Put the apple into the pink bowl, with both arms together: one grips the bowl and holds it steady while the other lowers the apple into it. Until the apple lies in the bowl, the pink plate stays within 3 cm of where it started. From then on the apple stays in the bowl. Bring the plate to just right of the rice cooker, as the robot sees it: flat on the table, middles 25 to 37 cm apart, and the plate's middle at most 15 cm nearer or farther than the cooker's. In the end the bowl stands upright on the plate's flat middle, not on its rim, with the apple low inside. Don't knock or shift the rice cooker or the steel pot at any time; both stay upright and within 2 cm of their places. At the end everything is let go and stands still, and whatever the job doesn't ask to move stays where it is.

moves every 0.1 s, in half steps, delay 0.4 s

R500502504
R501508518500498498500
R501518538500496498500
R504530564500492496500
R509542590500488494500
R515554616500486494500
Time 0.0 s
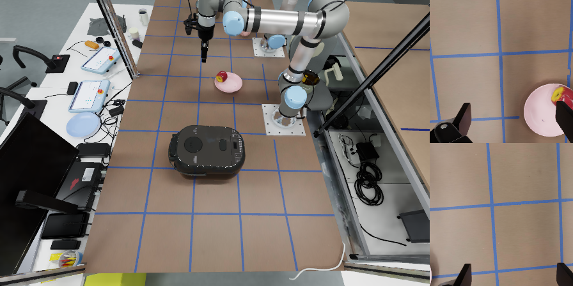C561 R500671596496600506507494600088 L495668470494600501504499600087

R524564639500482492500
R537576657500480490500
R549584673498478490500
R563592682496474488500
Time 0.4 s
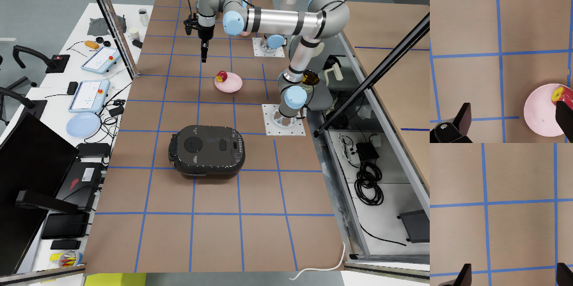C561 R501674603497600506504494600088 L495668470494600501504499600087

R579598688494472488500
R595604689492472488500
R611608687490470490500
R625610678490470490500
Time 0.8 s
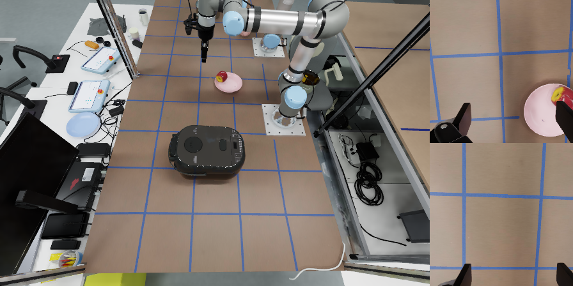C561 R504683621501600505496495600088 L495668470494600501504499600087

R639610666488470492500
R648608652486470492500
R654606636486470494500
R657604618484470496500
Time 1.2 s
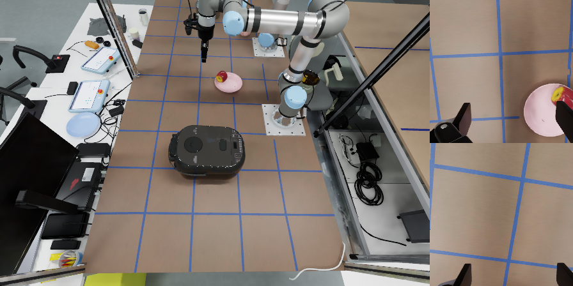C561 R515695644505600503484498599088 L495668470494600501504499600087

R655600600484472498500
R652594582484472500500
R644588564484474502500
R633580550486476504500
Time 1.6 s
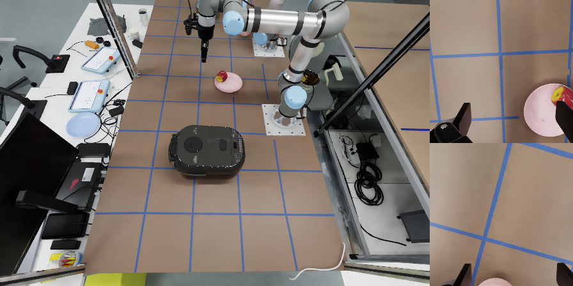C561 R532709663509600498472504596088 L495668470494600501504499600087

R621572537486478504500
R605562525488482506500
R589552517490484504500
R570540510492488504500
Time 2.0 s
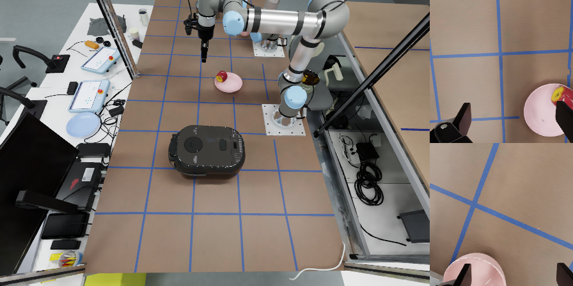C561 R550720674510599492461511591088 L495668470494600501504499600087

R550528507496492504500
R532518503498494502500
R518510501
R508504502
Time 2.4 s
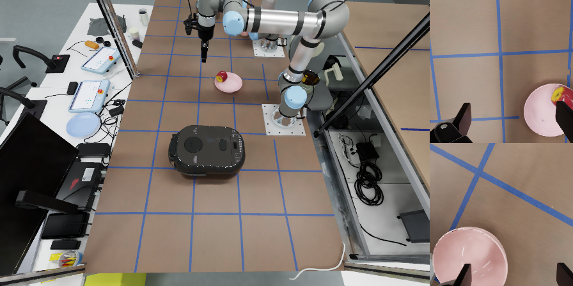C561 R564728678509599488453515587088 L495668470494600501504499600087

R504502502
hold
hold
hold
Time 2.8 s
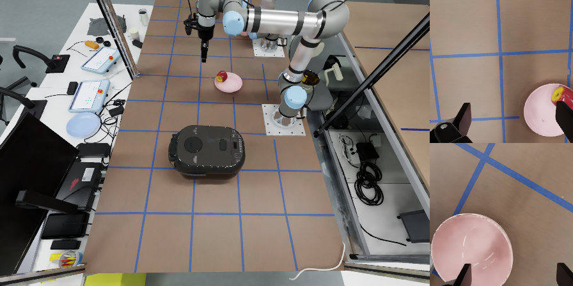C561 R568731678508599486451516586088 L495668470494600501504499600087

L500518514500506500500
L504564556500518498500
L515632614498538496500
L541704675498558494500
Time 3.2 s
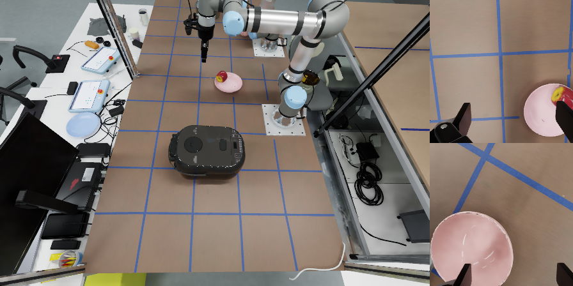C561 R569731678508599487450516585088 L495668471494600501504499600087

L540680653498552496500
L577718682496564494500
L566664634498548496500
L603694655496558494500
L583646614498544496500
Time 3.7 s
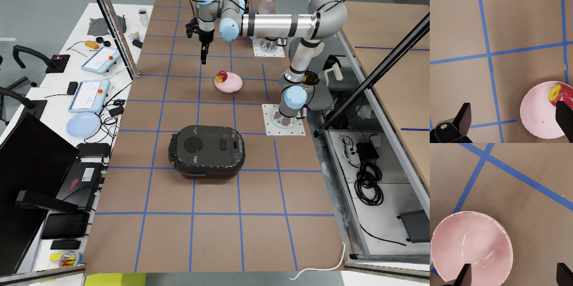C561 R569731678508599487450516585088 L496681482495600502517499598087

L616670625498552496500
L629668618498552496500
L621648601498546496500
L594608571498534498500
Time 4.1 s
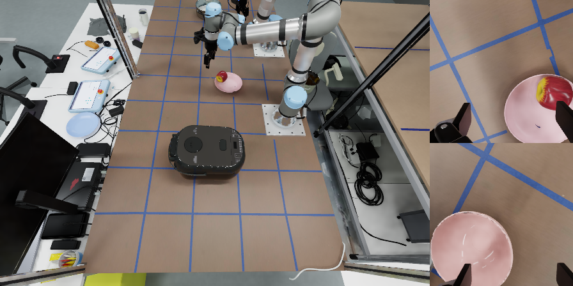C561 R569731678508599487450516585088 L504704501498600501540500592087

L561568542498522498500
L533536521498512500500
L516518510498506500500
L506508504
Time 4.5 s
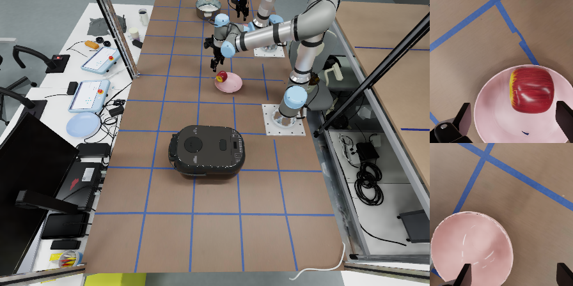C561 R569731678508599487450516585088 L518723515500600501557500582087

L502504502
hold
hold
hold
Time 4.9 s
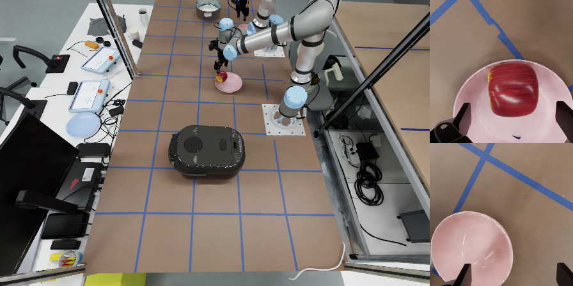C561 R569731678508599487450516585088 L524729518500600500563500578087

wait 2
R502510498500500500474 L500510502502494500500
R504522498500500500474 L500522502502490500500
R506526498500500500474 L500528502502488500500
R508534498 L500536502500490500500
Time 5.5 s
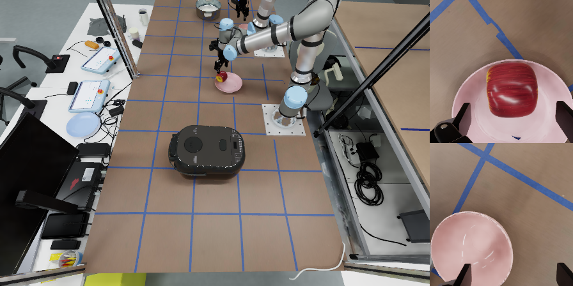C561 R569731678508599487450516585088 L524730519500600499563500577087

R508538498498500500464 L500540502500492500500
R508542498498500500476 L500544502
R506534498500500500476 L500536500
R506532496500500500462 L502538500
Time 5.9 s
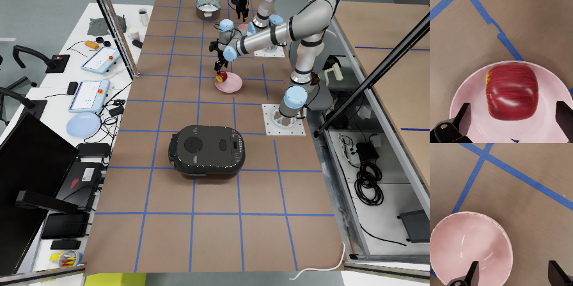C561 R569733678508599487450515585068 L524732519500600500561500579087

R504532496500502500476 L502540500
R504530494500502500487 L502540500
R504530494500500500487 L500538500
R504528494 L500534500
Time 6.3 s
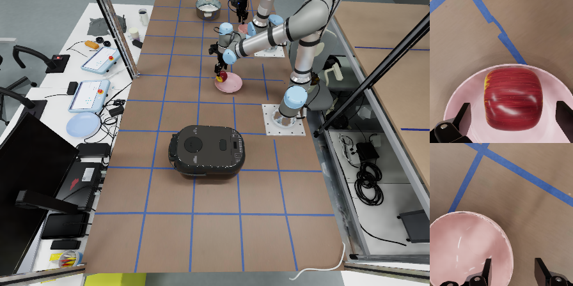C561 R570737678508599486450516585043 L524737519500600500559500581087

R502520496500500500476 L500526500500500500460
R502514498500500500476 L502516500500500500460
R502508498500500500476 L502510500500500500460
R502504498 L502506500
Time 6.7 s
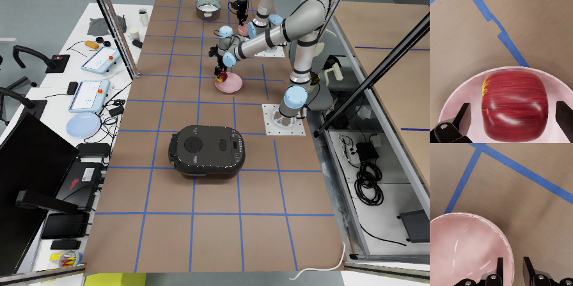C561 R570741678508599487450516585024 L524741519500600500559500581087

R502502498500500500490 L502502500500500500460
L502502500500500498460
L502502500500500498460
L502502500500500498460
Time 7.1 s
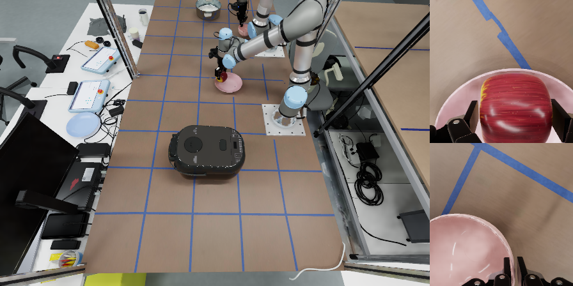C561 R570742677508599487450516585008 L524743519500600500559500581068

hold
hold
hold
hold
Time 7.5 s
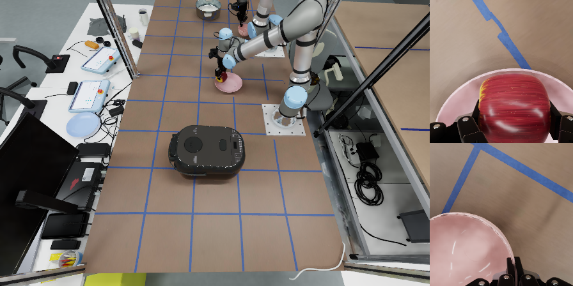C561 R570743677508599487450515585004 L524743519500600500559500581062

R502490498 L502484500
R502480498 L502464500
R502460498 L502430500
R500444502 L498398500
R500436502 L498386500
R500434502 L500384500
R500448502 L500412500
R500464502 L500440500
R500478502 L500464500
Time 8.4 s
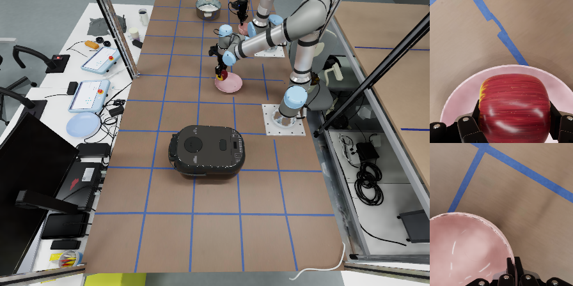C561 R571739677508599486450516585004 L524737519501600500559500581062

R500488502 L500480502
R500494500 L500490502
hold
hold
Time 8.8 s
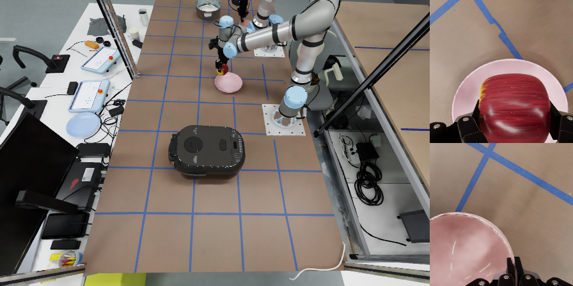C561 R571733677508599486450516585004 L524726519501600500559500581062

L500506500
L500506500
L500506500
L500506500
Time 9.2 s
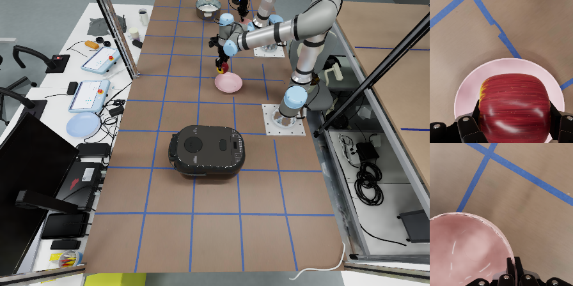C561 R571731677508599487450516585004 L524724519501600500559500581062

L500506500
hold
hold
hold
hold
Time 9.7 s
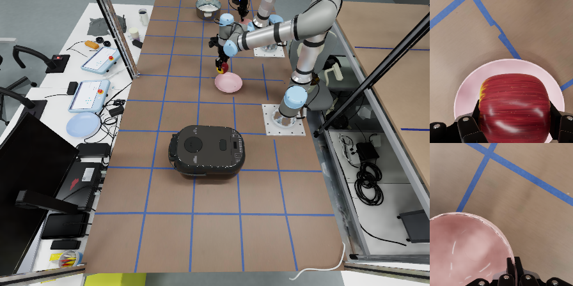C561 R571731677508599487450515585004 L524724519500600500559500581062

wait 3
R498498500
R490498500500502500496
R478496501502504500496
R462494501502508500496
R444490502504510500496
R426488500506514500496
R410486497506516500496
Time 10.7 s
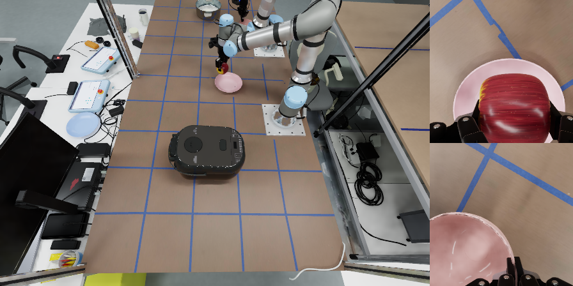C561 R570732677508599487451516586004 L524725519501600500559500581062

R394486491508520500496
R377486482508522500496
R361486472508524502496
R349486458508526502496
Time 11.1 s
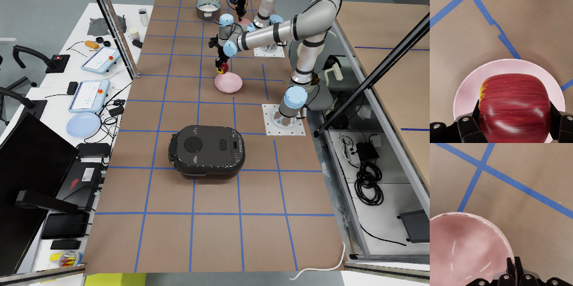C561 R564731677508599487454515588004 L524725519501600500559500581062

R336486445508528502496
R326486429506530504496
R317488411506532504496
R313490393504532504496
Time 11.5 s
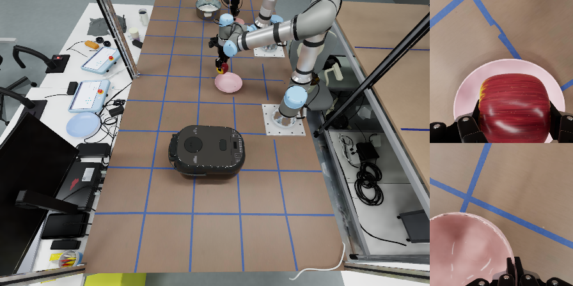C561 R551729675507599490462512592004 L524724519501600500559500581062

R310492373504534506496
R312496353502534506496
R315498335500534506496
R323500317500534506496
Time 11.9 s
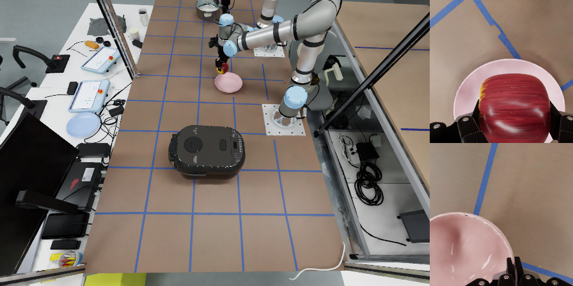C561 R530728667505600492474509596004 L524724519501600500559500581062

R332502299498534506496
R375502342498524504496
R387504331496524504496
R395506321496524502496
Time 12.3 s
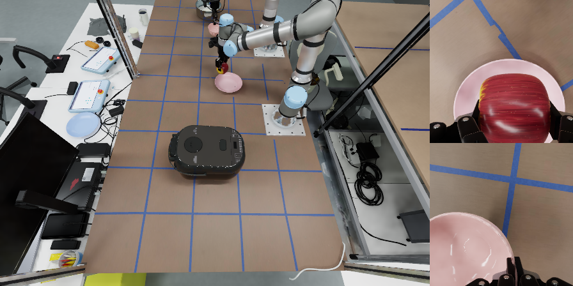C561 R508727651502600493487507599004 L524724519501600500559500581062

R398508301494526502496
R402508283494528502496
R413510272494528502496
R427510272492526502496
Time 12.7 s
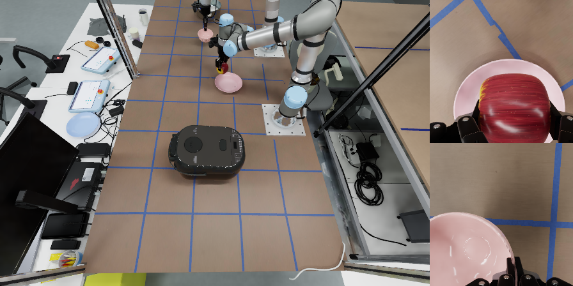C561 R491728630499600492499508600004 L524724519501600500559500581062

R442512280492524500496
R454512291492522500496
R466512309492520500496
R477510331494518500496
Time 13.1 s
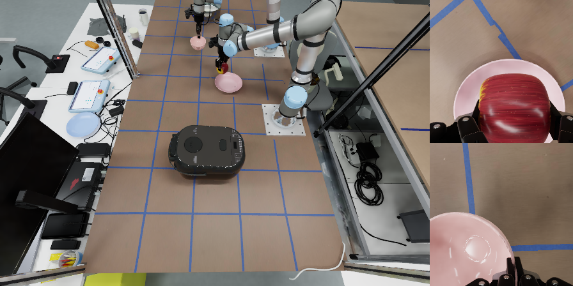C561 R479729605498599490510510599004 L524724519501600500559500581062

R484508354494514500496
R489506384496512500496
R494504416496508500496
R494502446
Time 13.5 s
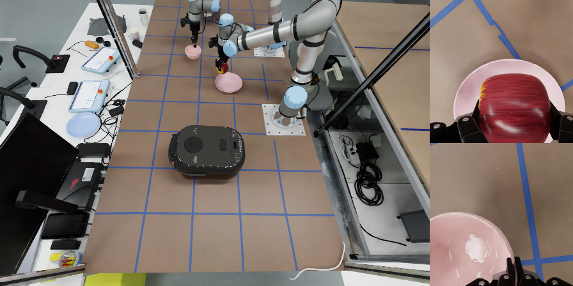C561 R473731579497599487519513597004 L524724519501600500559500581062

R497500470
R498500484
R498500492
R498498496
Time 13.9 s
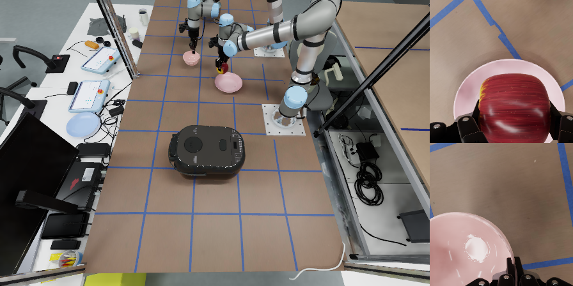C561 R472732565496599485525515596004 L524724519501600500559500581062

R496498498
hold
hold
hold
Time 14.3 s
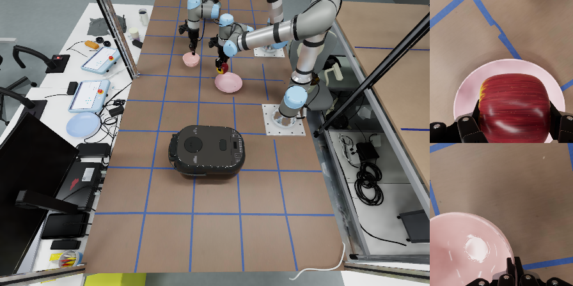C561 R472732562496599485525516595004 L524724519501600500559500581062

hold
hold
hold
L498500500500498500490
L494498502502492500490
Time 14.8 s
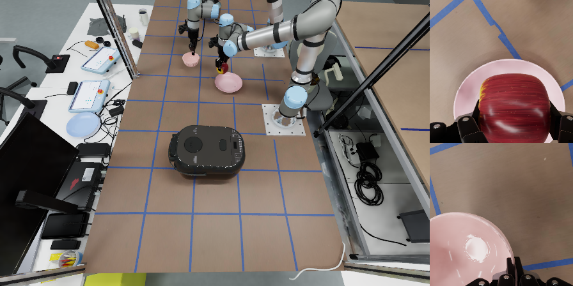C561 R471732562496599485525516595004 L524724519501600500559500581062

L484496506502484500490
L474494513504474498490
L461490519506464498490
L449488525508452496490
L439486530510442494490
L427484534510434492490
L419482536512426492490
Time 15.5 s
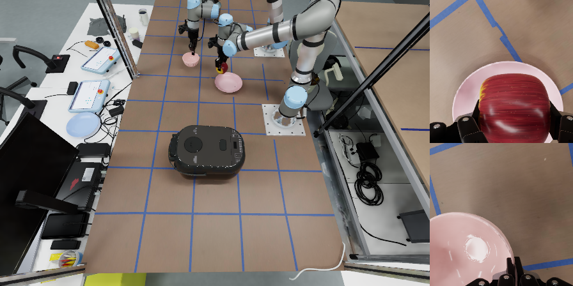C561 R471732562496599485525516595004 L523724520501600501554499584062

L411482539512418490490
L405482541512412488490
L399482541512408486490
L395482539512404484490
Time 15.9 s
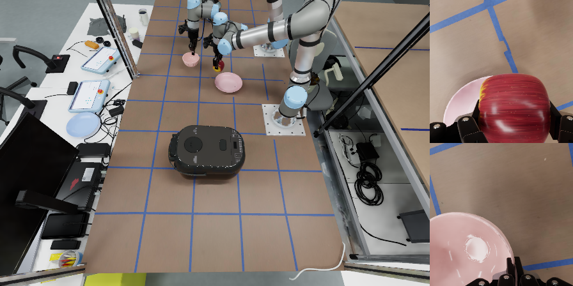C561 R471732562496599485525516595004 L516723523503600505534495594062

L393482539511402482490
L391482537511400480490
L391482535511400478490
L393484531511402478490
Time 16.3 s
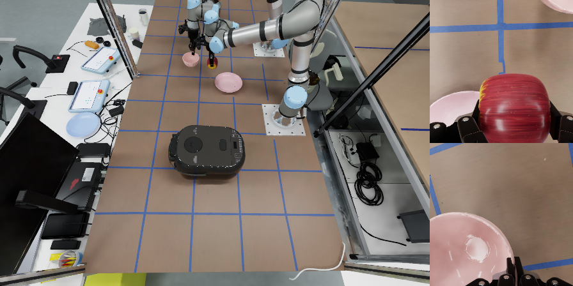C561 R471732562496599485525516595004 L505721528505599511498489599062

L395484529511404476490
L397486525509408476490
L403488523509412476490
L406488519509418476490
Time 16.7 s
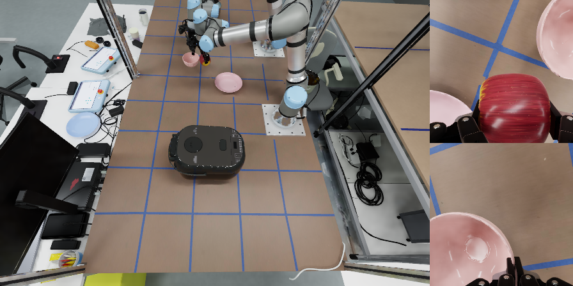C561 R471732562496599485525516595004 L492719533507598518458487590062

L414490516507424476490
L422492514507430478490
L432492510505438480490
L442494508506448484490
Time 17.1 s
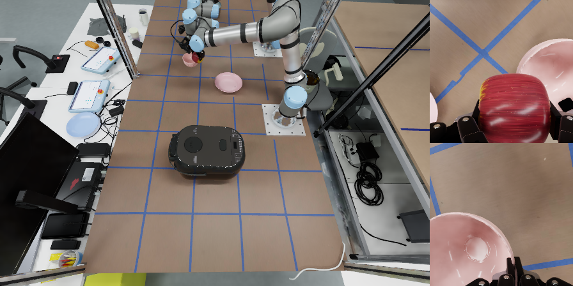C561 R472732562496599485525516595004 L480717536508597525426490566062

L454494505504458486490
L466496505504470490490
L478498503502482494490
L486498500502490496490
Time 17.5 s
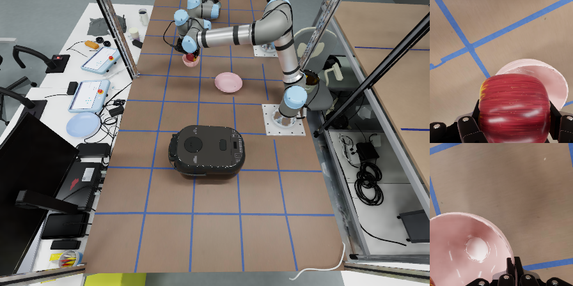C561 R472732562496599485525516595004 L470716538509595530409496541062

L492498500
L496498500
hold
hold
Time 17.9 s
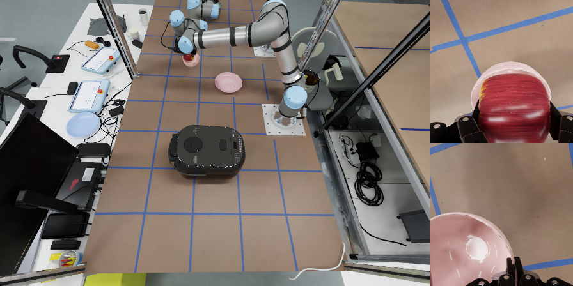C561 R472732562496599485525516595004 L466716538509594533404500528062

hold
hold
hold
L502510506
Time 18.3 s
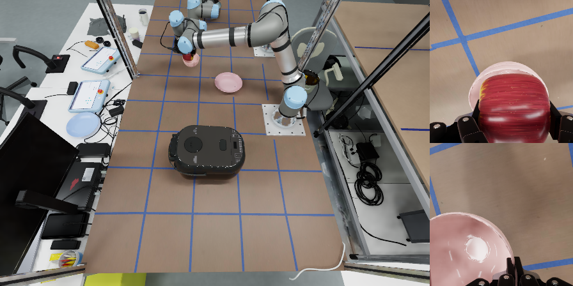C561 R472732562496599485525516595004 L465716539509594533403500526062

L504520514
L507528520
L511536526
L511538528
L511540528
L509534524
L509536522
L509538522
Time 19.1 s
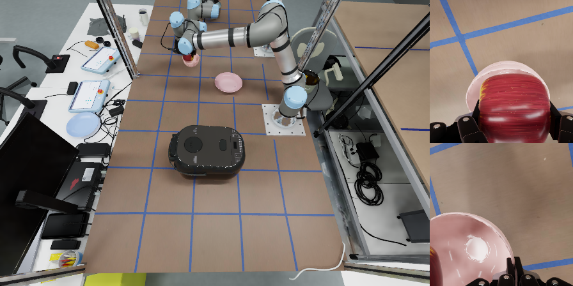C561 R472732562496599485525516595004 L466718540509594533403500526062

L509540524
L509534520
L509536520
L507538518
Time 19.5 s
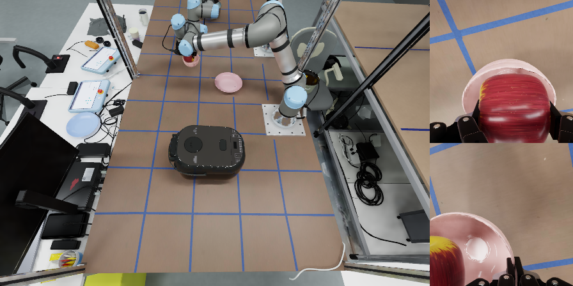C561 R472732562496599485525516595004 L467722543509594533403500526062

L507542518
L506542514
L504538510
L504528506500500500514
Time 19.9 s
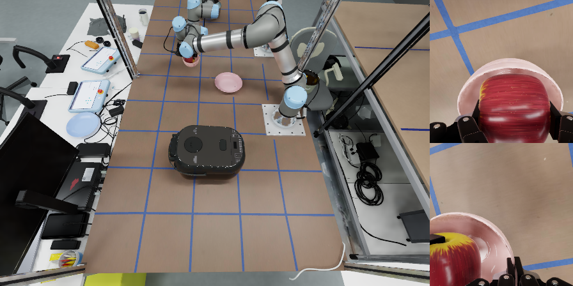C561 R472732562496599485525516595004 L467727546509594533403500526062

L502520504500500500514
L502512502498500500514
L502508502498500500514
L502504502498500500513
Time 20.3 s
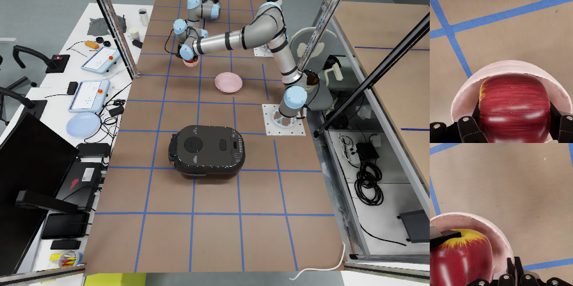C561 R472732562496599485525516595004 L468731547509594534403500526062

hold
hold
hold
hold
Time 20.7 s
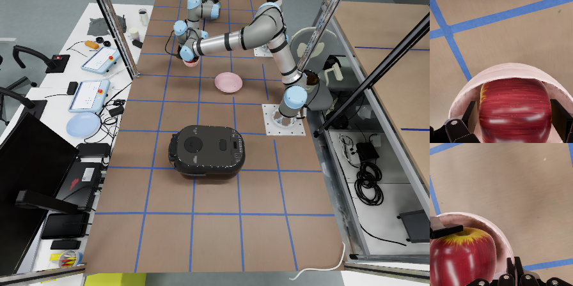C561 R471732562496599485525516595004 L468733547509594533403501526076

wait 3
L498476492
L498450486
L493412466
L487380448
L482370436502500500460
L480370429502500500460
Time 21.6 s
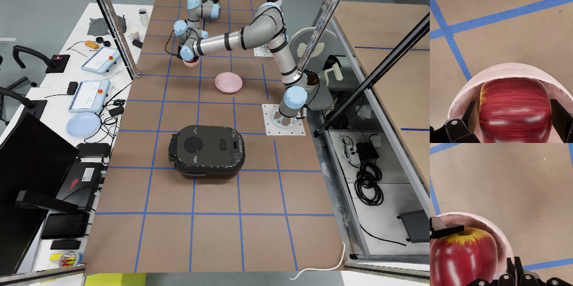C561 R472732562496599485525516595004 L468733548509594533403501526076

L484402442502500500460
L491432458
L495460476500500502461
L498478488500500502476
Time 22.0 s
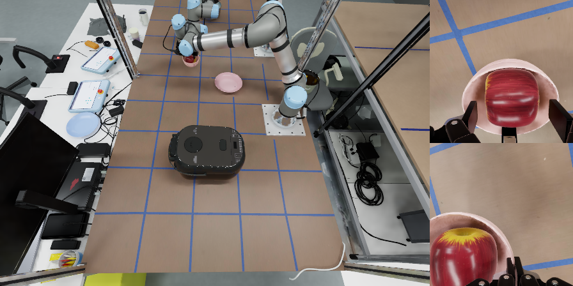C561 R472732562496599485525516595004 L467721543510594533403501526076

L500486494500500502488
L500492496500500500488
L500494496
hold
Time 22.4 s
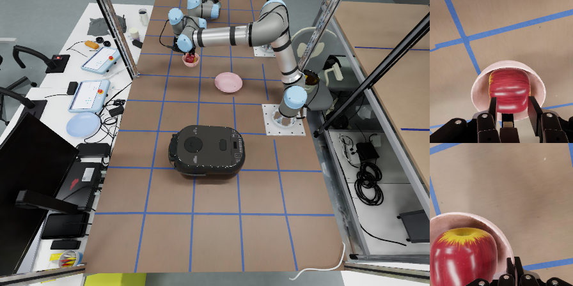C561 R472732562496599485525516595004 L465712537510594533403501526036

hold
hold
hold
hold
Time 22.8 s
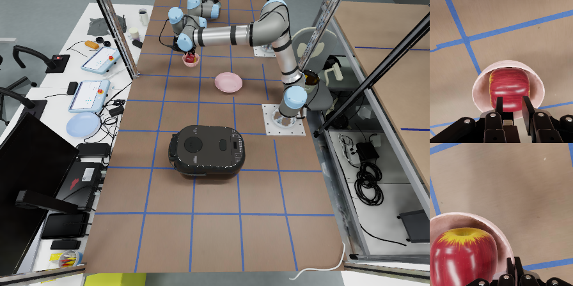C561 R472732562496599485525516595004 L465711536509594533403500526024

hold
L508514496498498496500
L529542481491496482500
L561580458481492463500
L600620431468488441500
L637642406458486423500
L665644389449484411500
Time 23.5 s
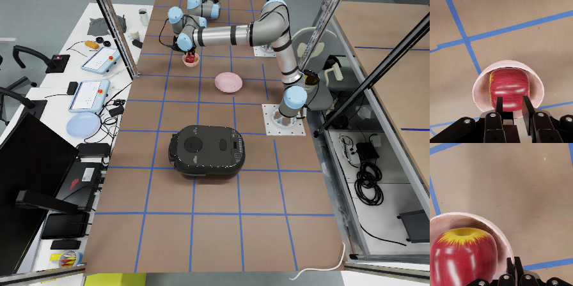C561 R472732562496599485525516595004 L465711536510594533403501526024

L681630383445486408500
L681604385445490410500
L661576397450492419500
L626548420460496437500
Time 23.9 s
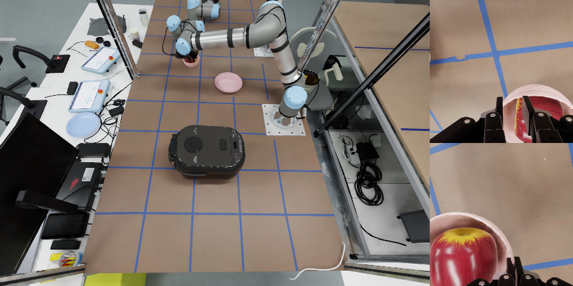C561 R472732562496599485525516595004 L476723529528593524405524520024

L584528446475498457500
L549514469485500474500
L526508483492500486500
L512506492496500494500
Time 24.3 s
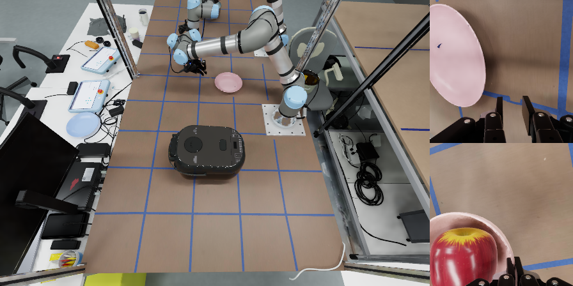C561 R472732562496599485525516595004 L496736516560580507420559506024

L506504496
L504504496
L502504498
L502504498
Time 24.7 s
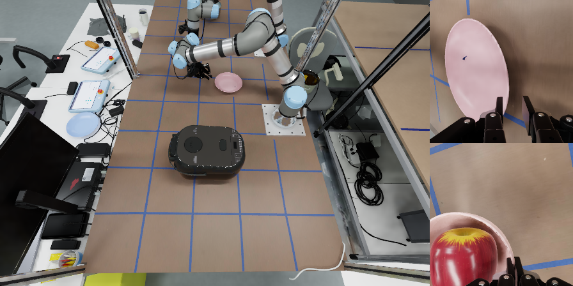C561 R472732562496599485525516595004 L504738511570571501429570501024

hold
hold
hold
hold
hold
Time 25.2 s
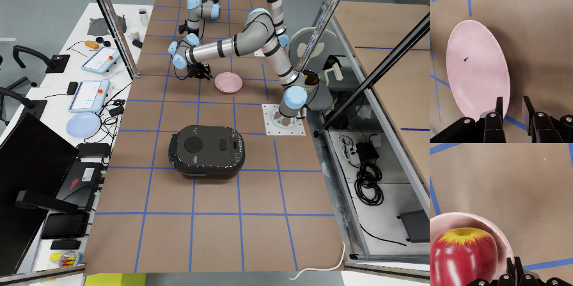C561 R472732562496599485525516595004 L505739511571571500429571500024

L508506500
L518514499
L526522497
L530522497
L532524499
L534524501
L534526501
L534526501
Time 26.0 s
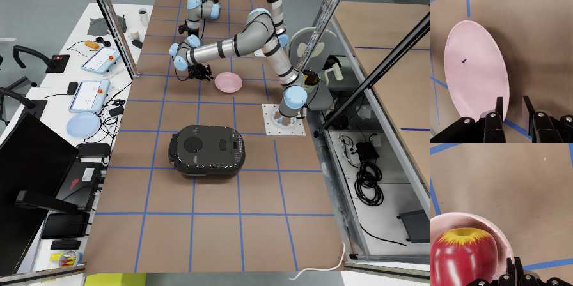C561 R472732562496599485525516595004 L506741510571570500430571500024

L526520501
L524518501500500500495
L522516503500500500495
L518514503500500500495
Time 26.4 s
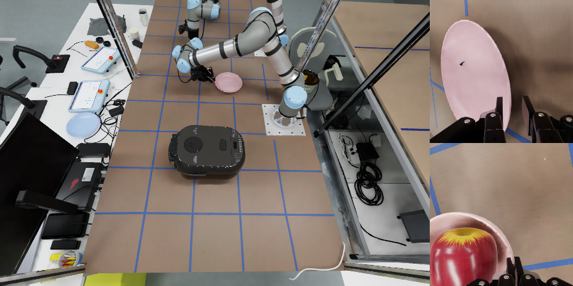C561 R472732562496599485525516595004 L510745510571570500430571500024

L514508504500500500476
L508504504500500500480
L504500502500500500481
L502498502500500500481
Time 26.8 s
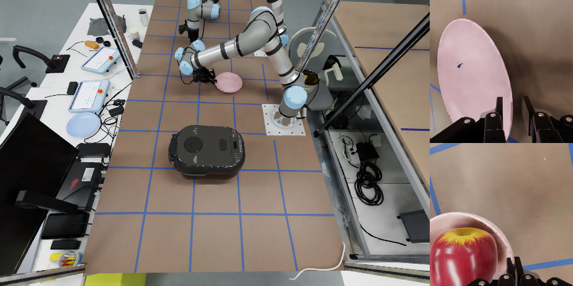C561 R471732562496599485525516595004 L513747510571570500430571500022

L502496502500500502493
L500496502500500502495
L500496502500500502495
L500496502500500500495
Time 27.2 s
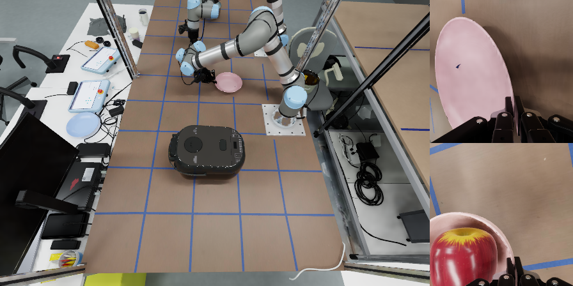C561 R471732562496599485525516595004 L515749510571570500430571500005

hold
hold
hold
hold
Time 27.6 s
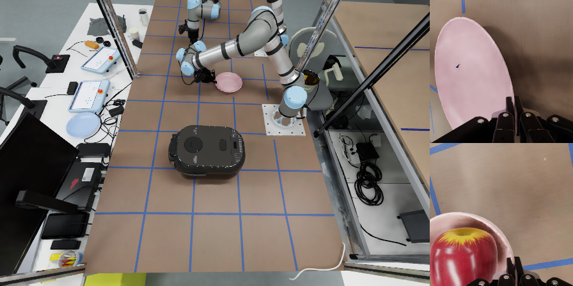C561 R471732562496599485525516595004 L515748510571571500429571500005

L500486500
L500472500
L500452500502500496495
L500436500
L500448500
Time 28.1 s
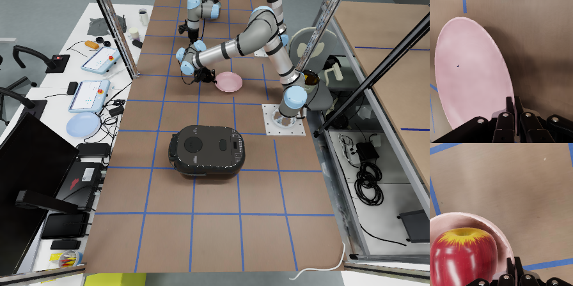C561 R471732562496599485525516595004 L515748510571570500430571500005

L500462498
L500478498
L498490498
L498494498
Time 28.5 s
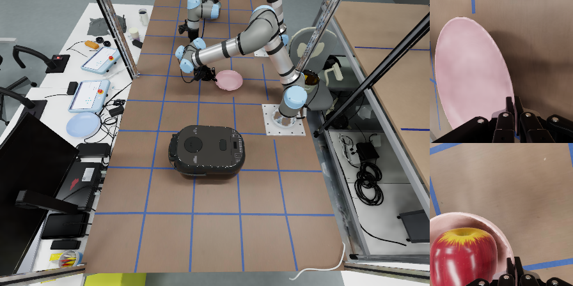C561 R471732562496599485525516595004 L515743510572570500430572500005

hold
hold
hold
hold
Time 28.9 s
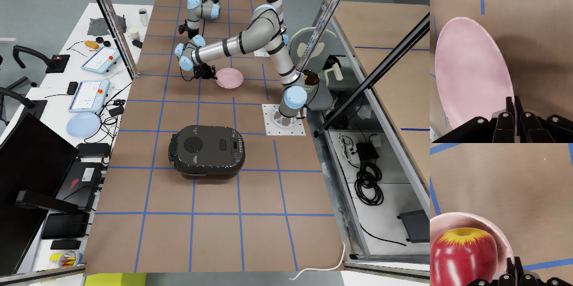C561 R471732562496599485525516595004 L515740510572569500431572500005

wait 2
L483506472500504500495
L441512400500512502495
L388520297500524504495
L398520309498522504495
L372522230498530502495
L406516287498524500495
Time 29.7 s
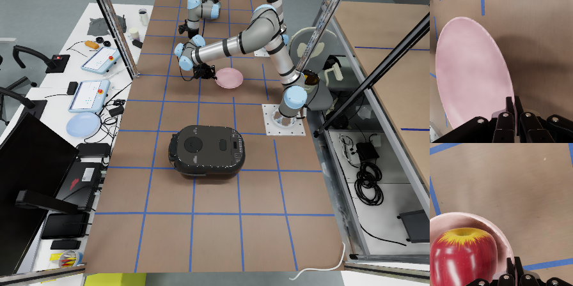C561 R471732562496599485525516595004 L514739509572569500431572501005

L396514229498530498495
L424512290500522498495
L425508260500526496495
L442506290500522494495
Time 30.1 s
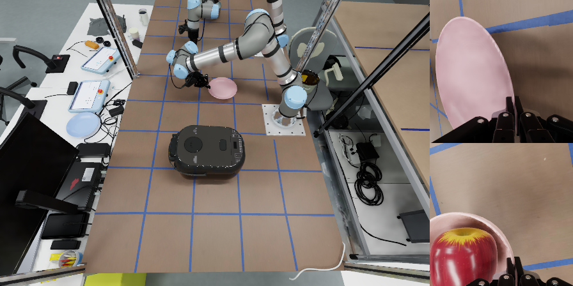C561 R471732562496599485525516595004 L501741486570571494430571507005

L459504341500516494495
L475504395500510496495
L488504442500506498495
L495504470
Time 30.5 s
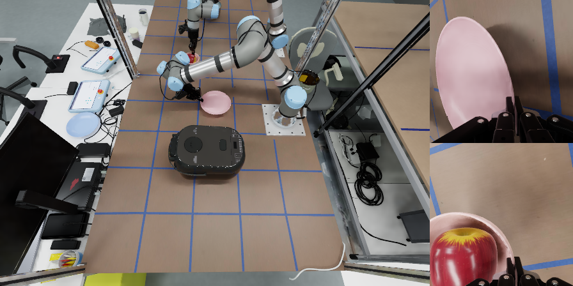C561 R471732562496599485525516595004 L490742458569571486431571514005

L498504486
L498504494
L500504498
L500504500
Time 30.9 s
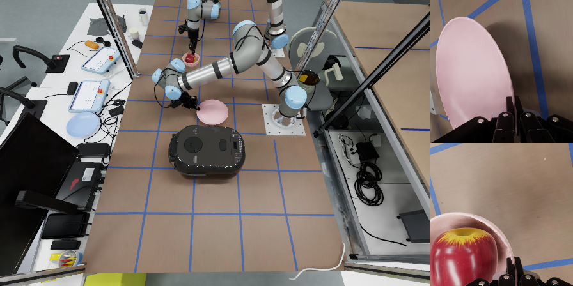C561 R471732562496599485525516595004 L486742442570569482433572518005

hold
hold
hold
hold
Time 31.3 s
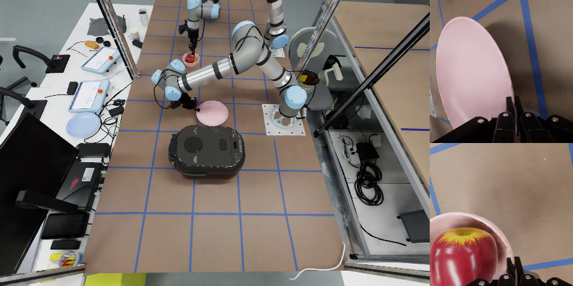C561 R471732562496599485525516595004 L486742441570569482433572518004

hold
L500512502
L500524502
L500530502
L502532502
L502530502
L502522500500500498514
L502516500500500498514
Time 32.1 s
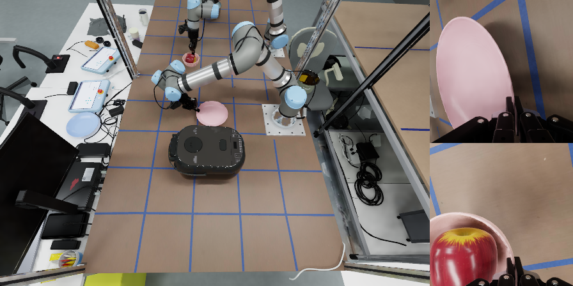C561 R472732562496599485525516595004 L486744441570569482433572518005

L502510500500500498514
L502506500500500500514
L502502500500500500506
hold
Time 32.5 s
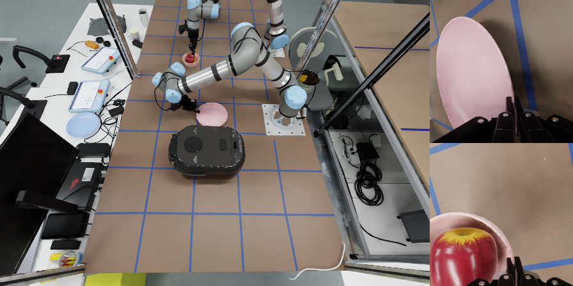C561 R472732562496599485525516595004 L486747441570569482433572518005

hold
hold
hold
hold
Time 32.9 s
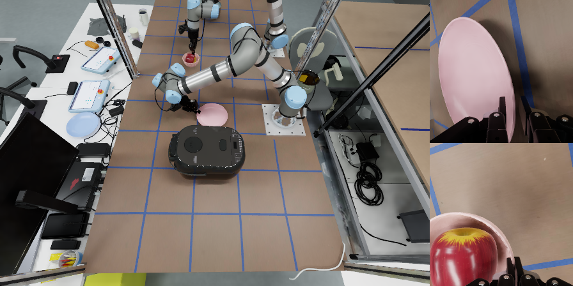C561 R472732562496599485525516595004 L486748441570569482433572518018

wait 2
L480478505
L460460511500500504500
L444420512502500512500
L434390514505500518500
L456368487507500524520
L477350461509500530520
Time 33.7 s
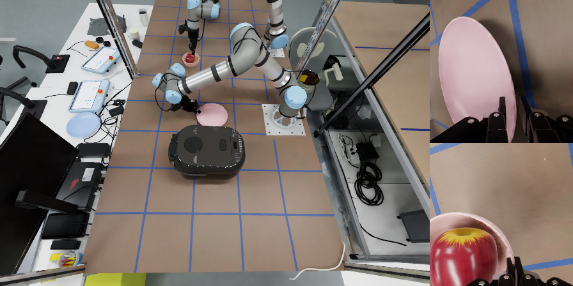C561 R472732562496599485525516595004 L486747441570569482433572518018

L506350432509500534538
L529354409509500534538
L543360397509500536540
L538396417507500526536
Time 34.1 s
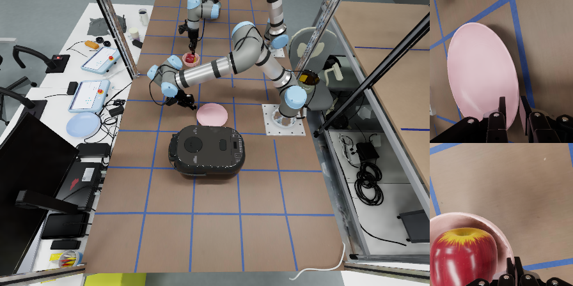C561 R472732562496599485525516595004 L479736442565574483429567519018

L540396413507500526523
L540404417507500524531
L540400415507500524520
L532424433505500520514
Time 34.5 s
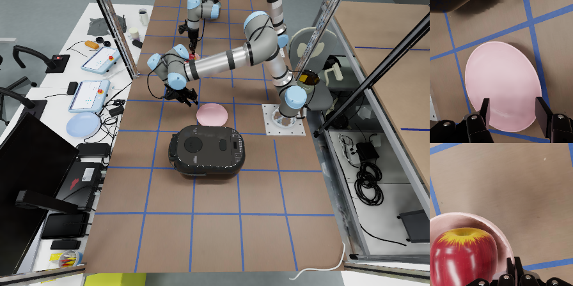C561 R472732562496599485525516595004 L481718432554583486420556522054

L521448455504500514513
L513472474502500508500
L506488488
L502496494
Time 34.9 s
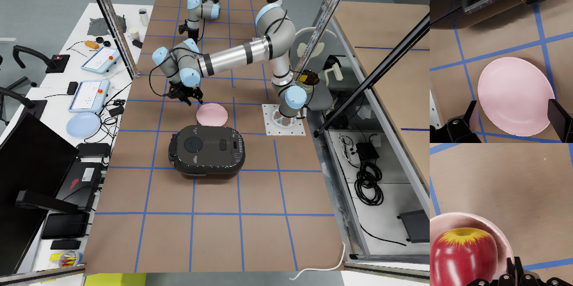C561 R472732562496599485525516595004 L486706422545588488415547523079

hold
hold
hold
hold
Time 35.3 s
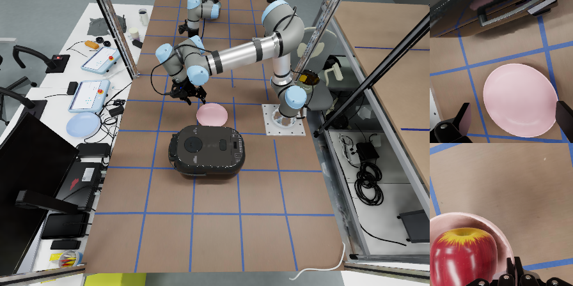C561 R472732562496599485525516595004 L488701418541591489413543524087

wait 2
R500500484
R498498436
R498496364502500498496
R506494278
R525494195
R527494239
R557496192
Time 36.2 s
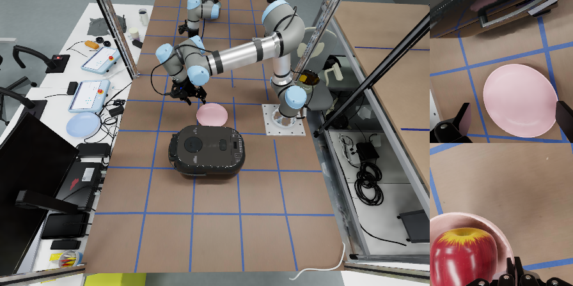C561 R471731559496599485525516595004 L488701418541591489413542524087

R551498270
R586498217
R572500286
R610500235
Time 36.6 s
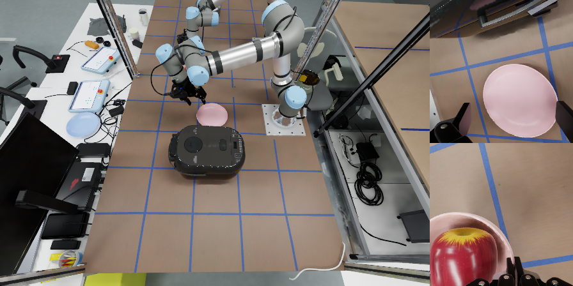C561 R473730530496599485525515596004 L488701418541591489413542524087

R590500297
R627502258
R603502319
R628502296
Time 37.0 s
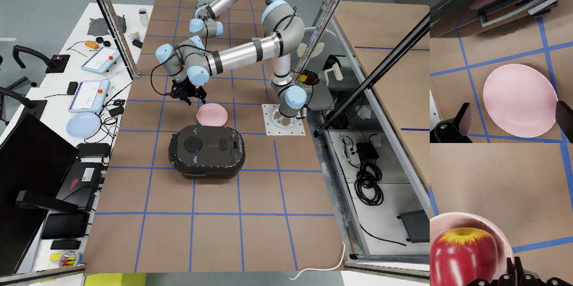C561 R481730499496599485526515596004 L488701418541591489413542524087

R636504304
R625504330
R595504377
R560504426
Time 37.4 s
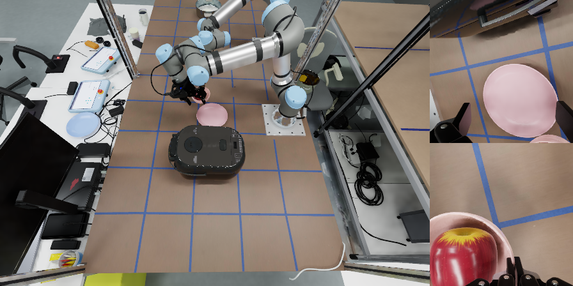C561 R493730473496599485526515596004 L488701418541591489413542524087

R533504461
R515504482
R508504492
R504504496
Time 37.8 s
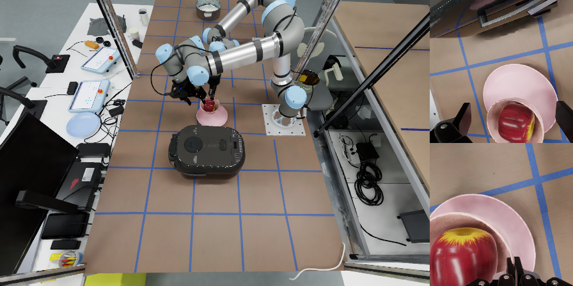C561 R507730452496599485525515596004 L488701418541591489413542524087

R502502498
hold
hold
hold
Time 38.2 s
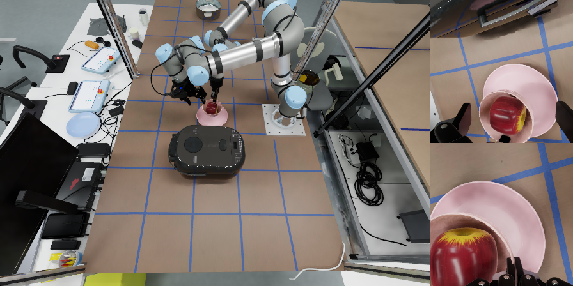C561 R510730449496599485526515596004 L488701418541591489413542524087

hold
R500512500
R498524500
R498536500
R500534502
R500538502
R500542502
R500544502
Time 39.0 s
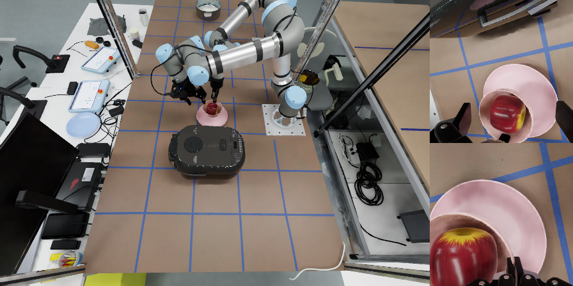C561 R510731449497599486526515596004 L488701418541591489413542524087

R500542502
R500536502
R500526502498500502514
R498518500498500502514
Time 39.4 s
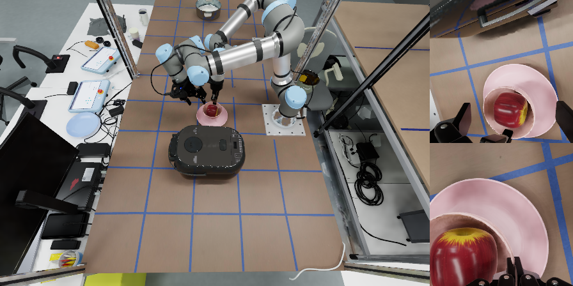C561 R510735449497599486526515596004 L488701418541591489413542524087

R498510500498500500514
R498506500500500500514
R500504502
hold
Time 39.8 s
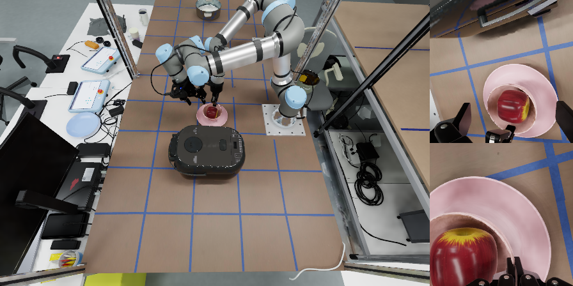C561 R511740449496599485526515596004 L488701418541591489413542524087

hold
hold
hold
hold
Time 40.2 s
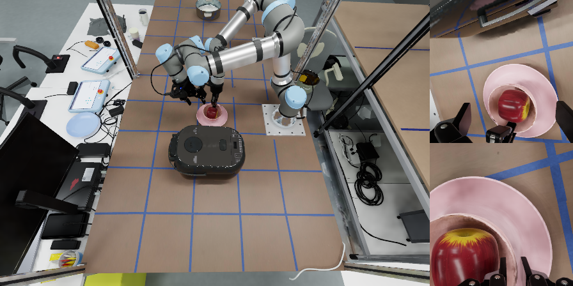C561 R510741449496599485526515595018 L488701418541591489413542524087

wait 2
R500470504
R502442508
R504394516500500500531
R503350520498500502531
R505334522498500502540
R505330522498500502540
R504368516498500502540
R502408512498500500540
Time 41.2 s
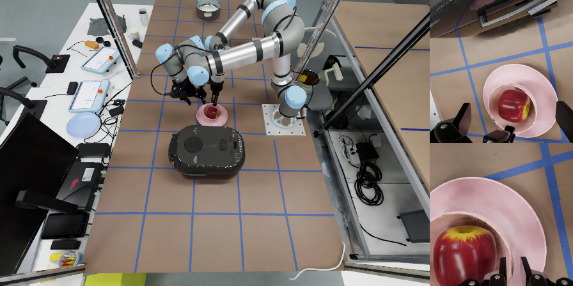C561 R511736450497599486526514596018 L488701418541591489413542524087

R500444506498500500532
R500468502498500500530
R500480500500500500519
R500486498
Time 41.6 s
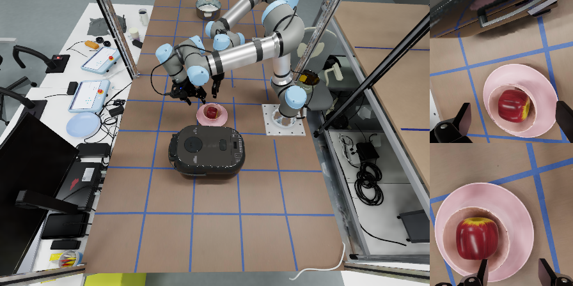C561 R512718453496599486526515596057 L488701418541591489413542524087

R500490498
R500494498
hold
hold
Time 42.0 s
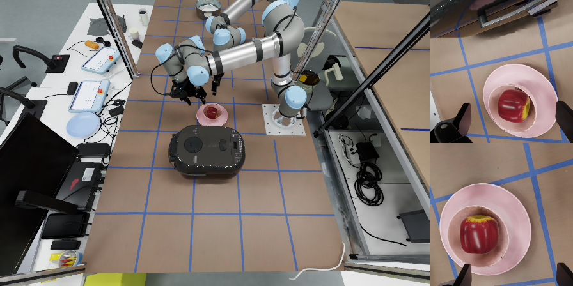C561 R512713453497599485526515596088 L488701418541591489413542524087

hold
hold
hold
hold
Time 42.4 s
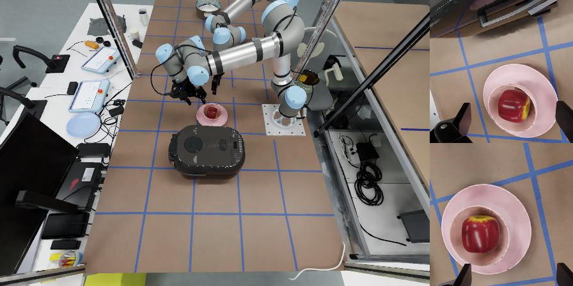C561 R511712453496599485526515596088 L488701418541591489413542524087

hold
hold
hold
hold
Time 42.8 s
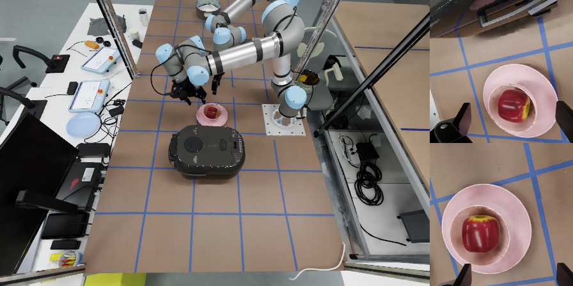C561 R512712453496599485526515596088 L488701418541591489413542524087

hold
hold
hold
hold
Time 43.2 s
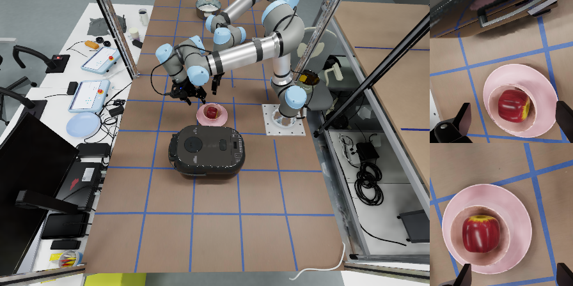C561 R512712453496599485526515596088 L488701418541591489413542524087

hold
hold
hold
hold
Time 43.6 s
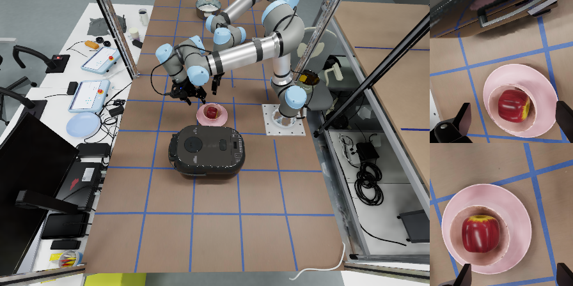C561 R512712453496599485526515596088 L488701418541591489413542524087

done
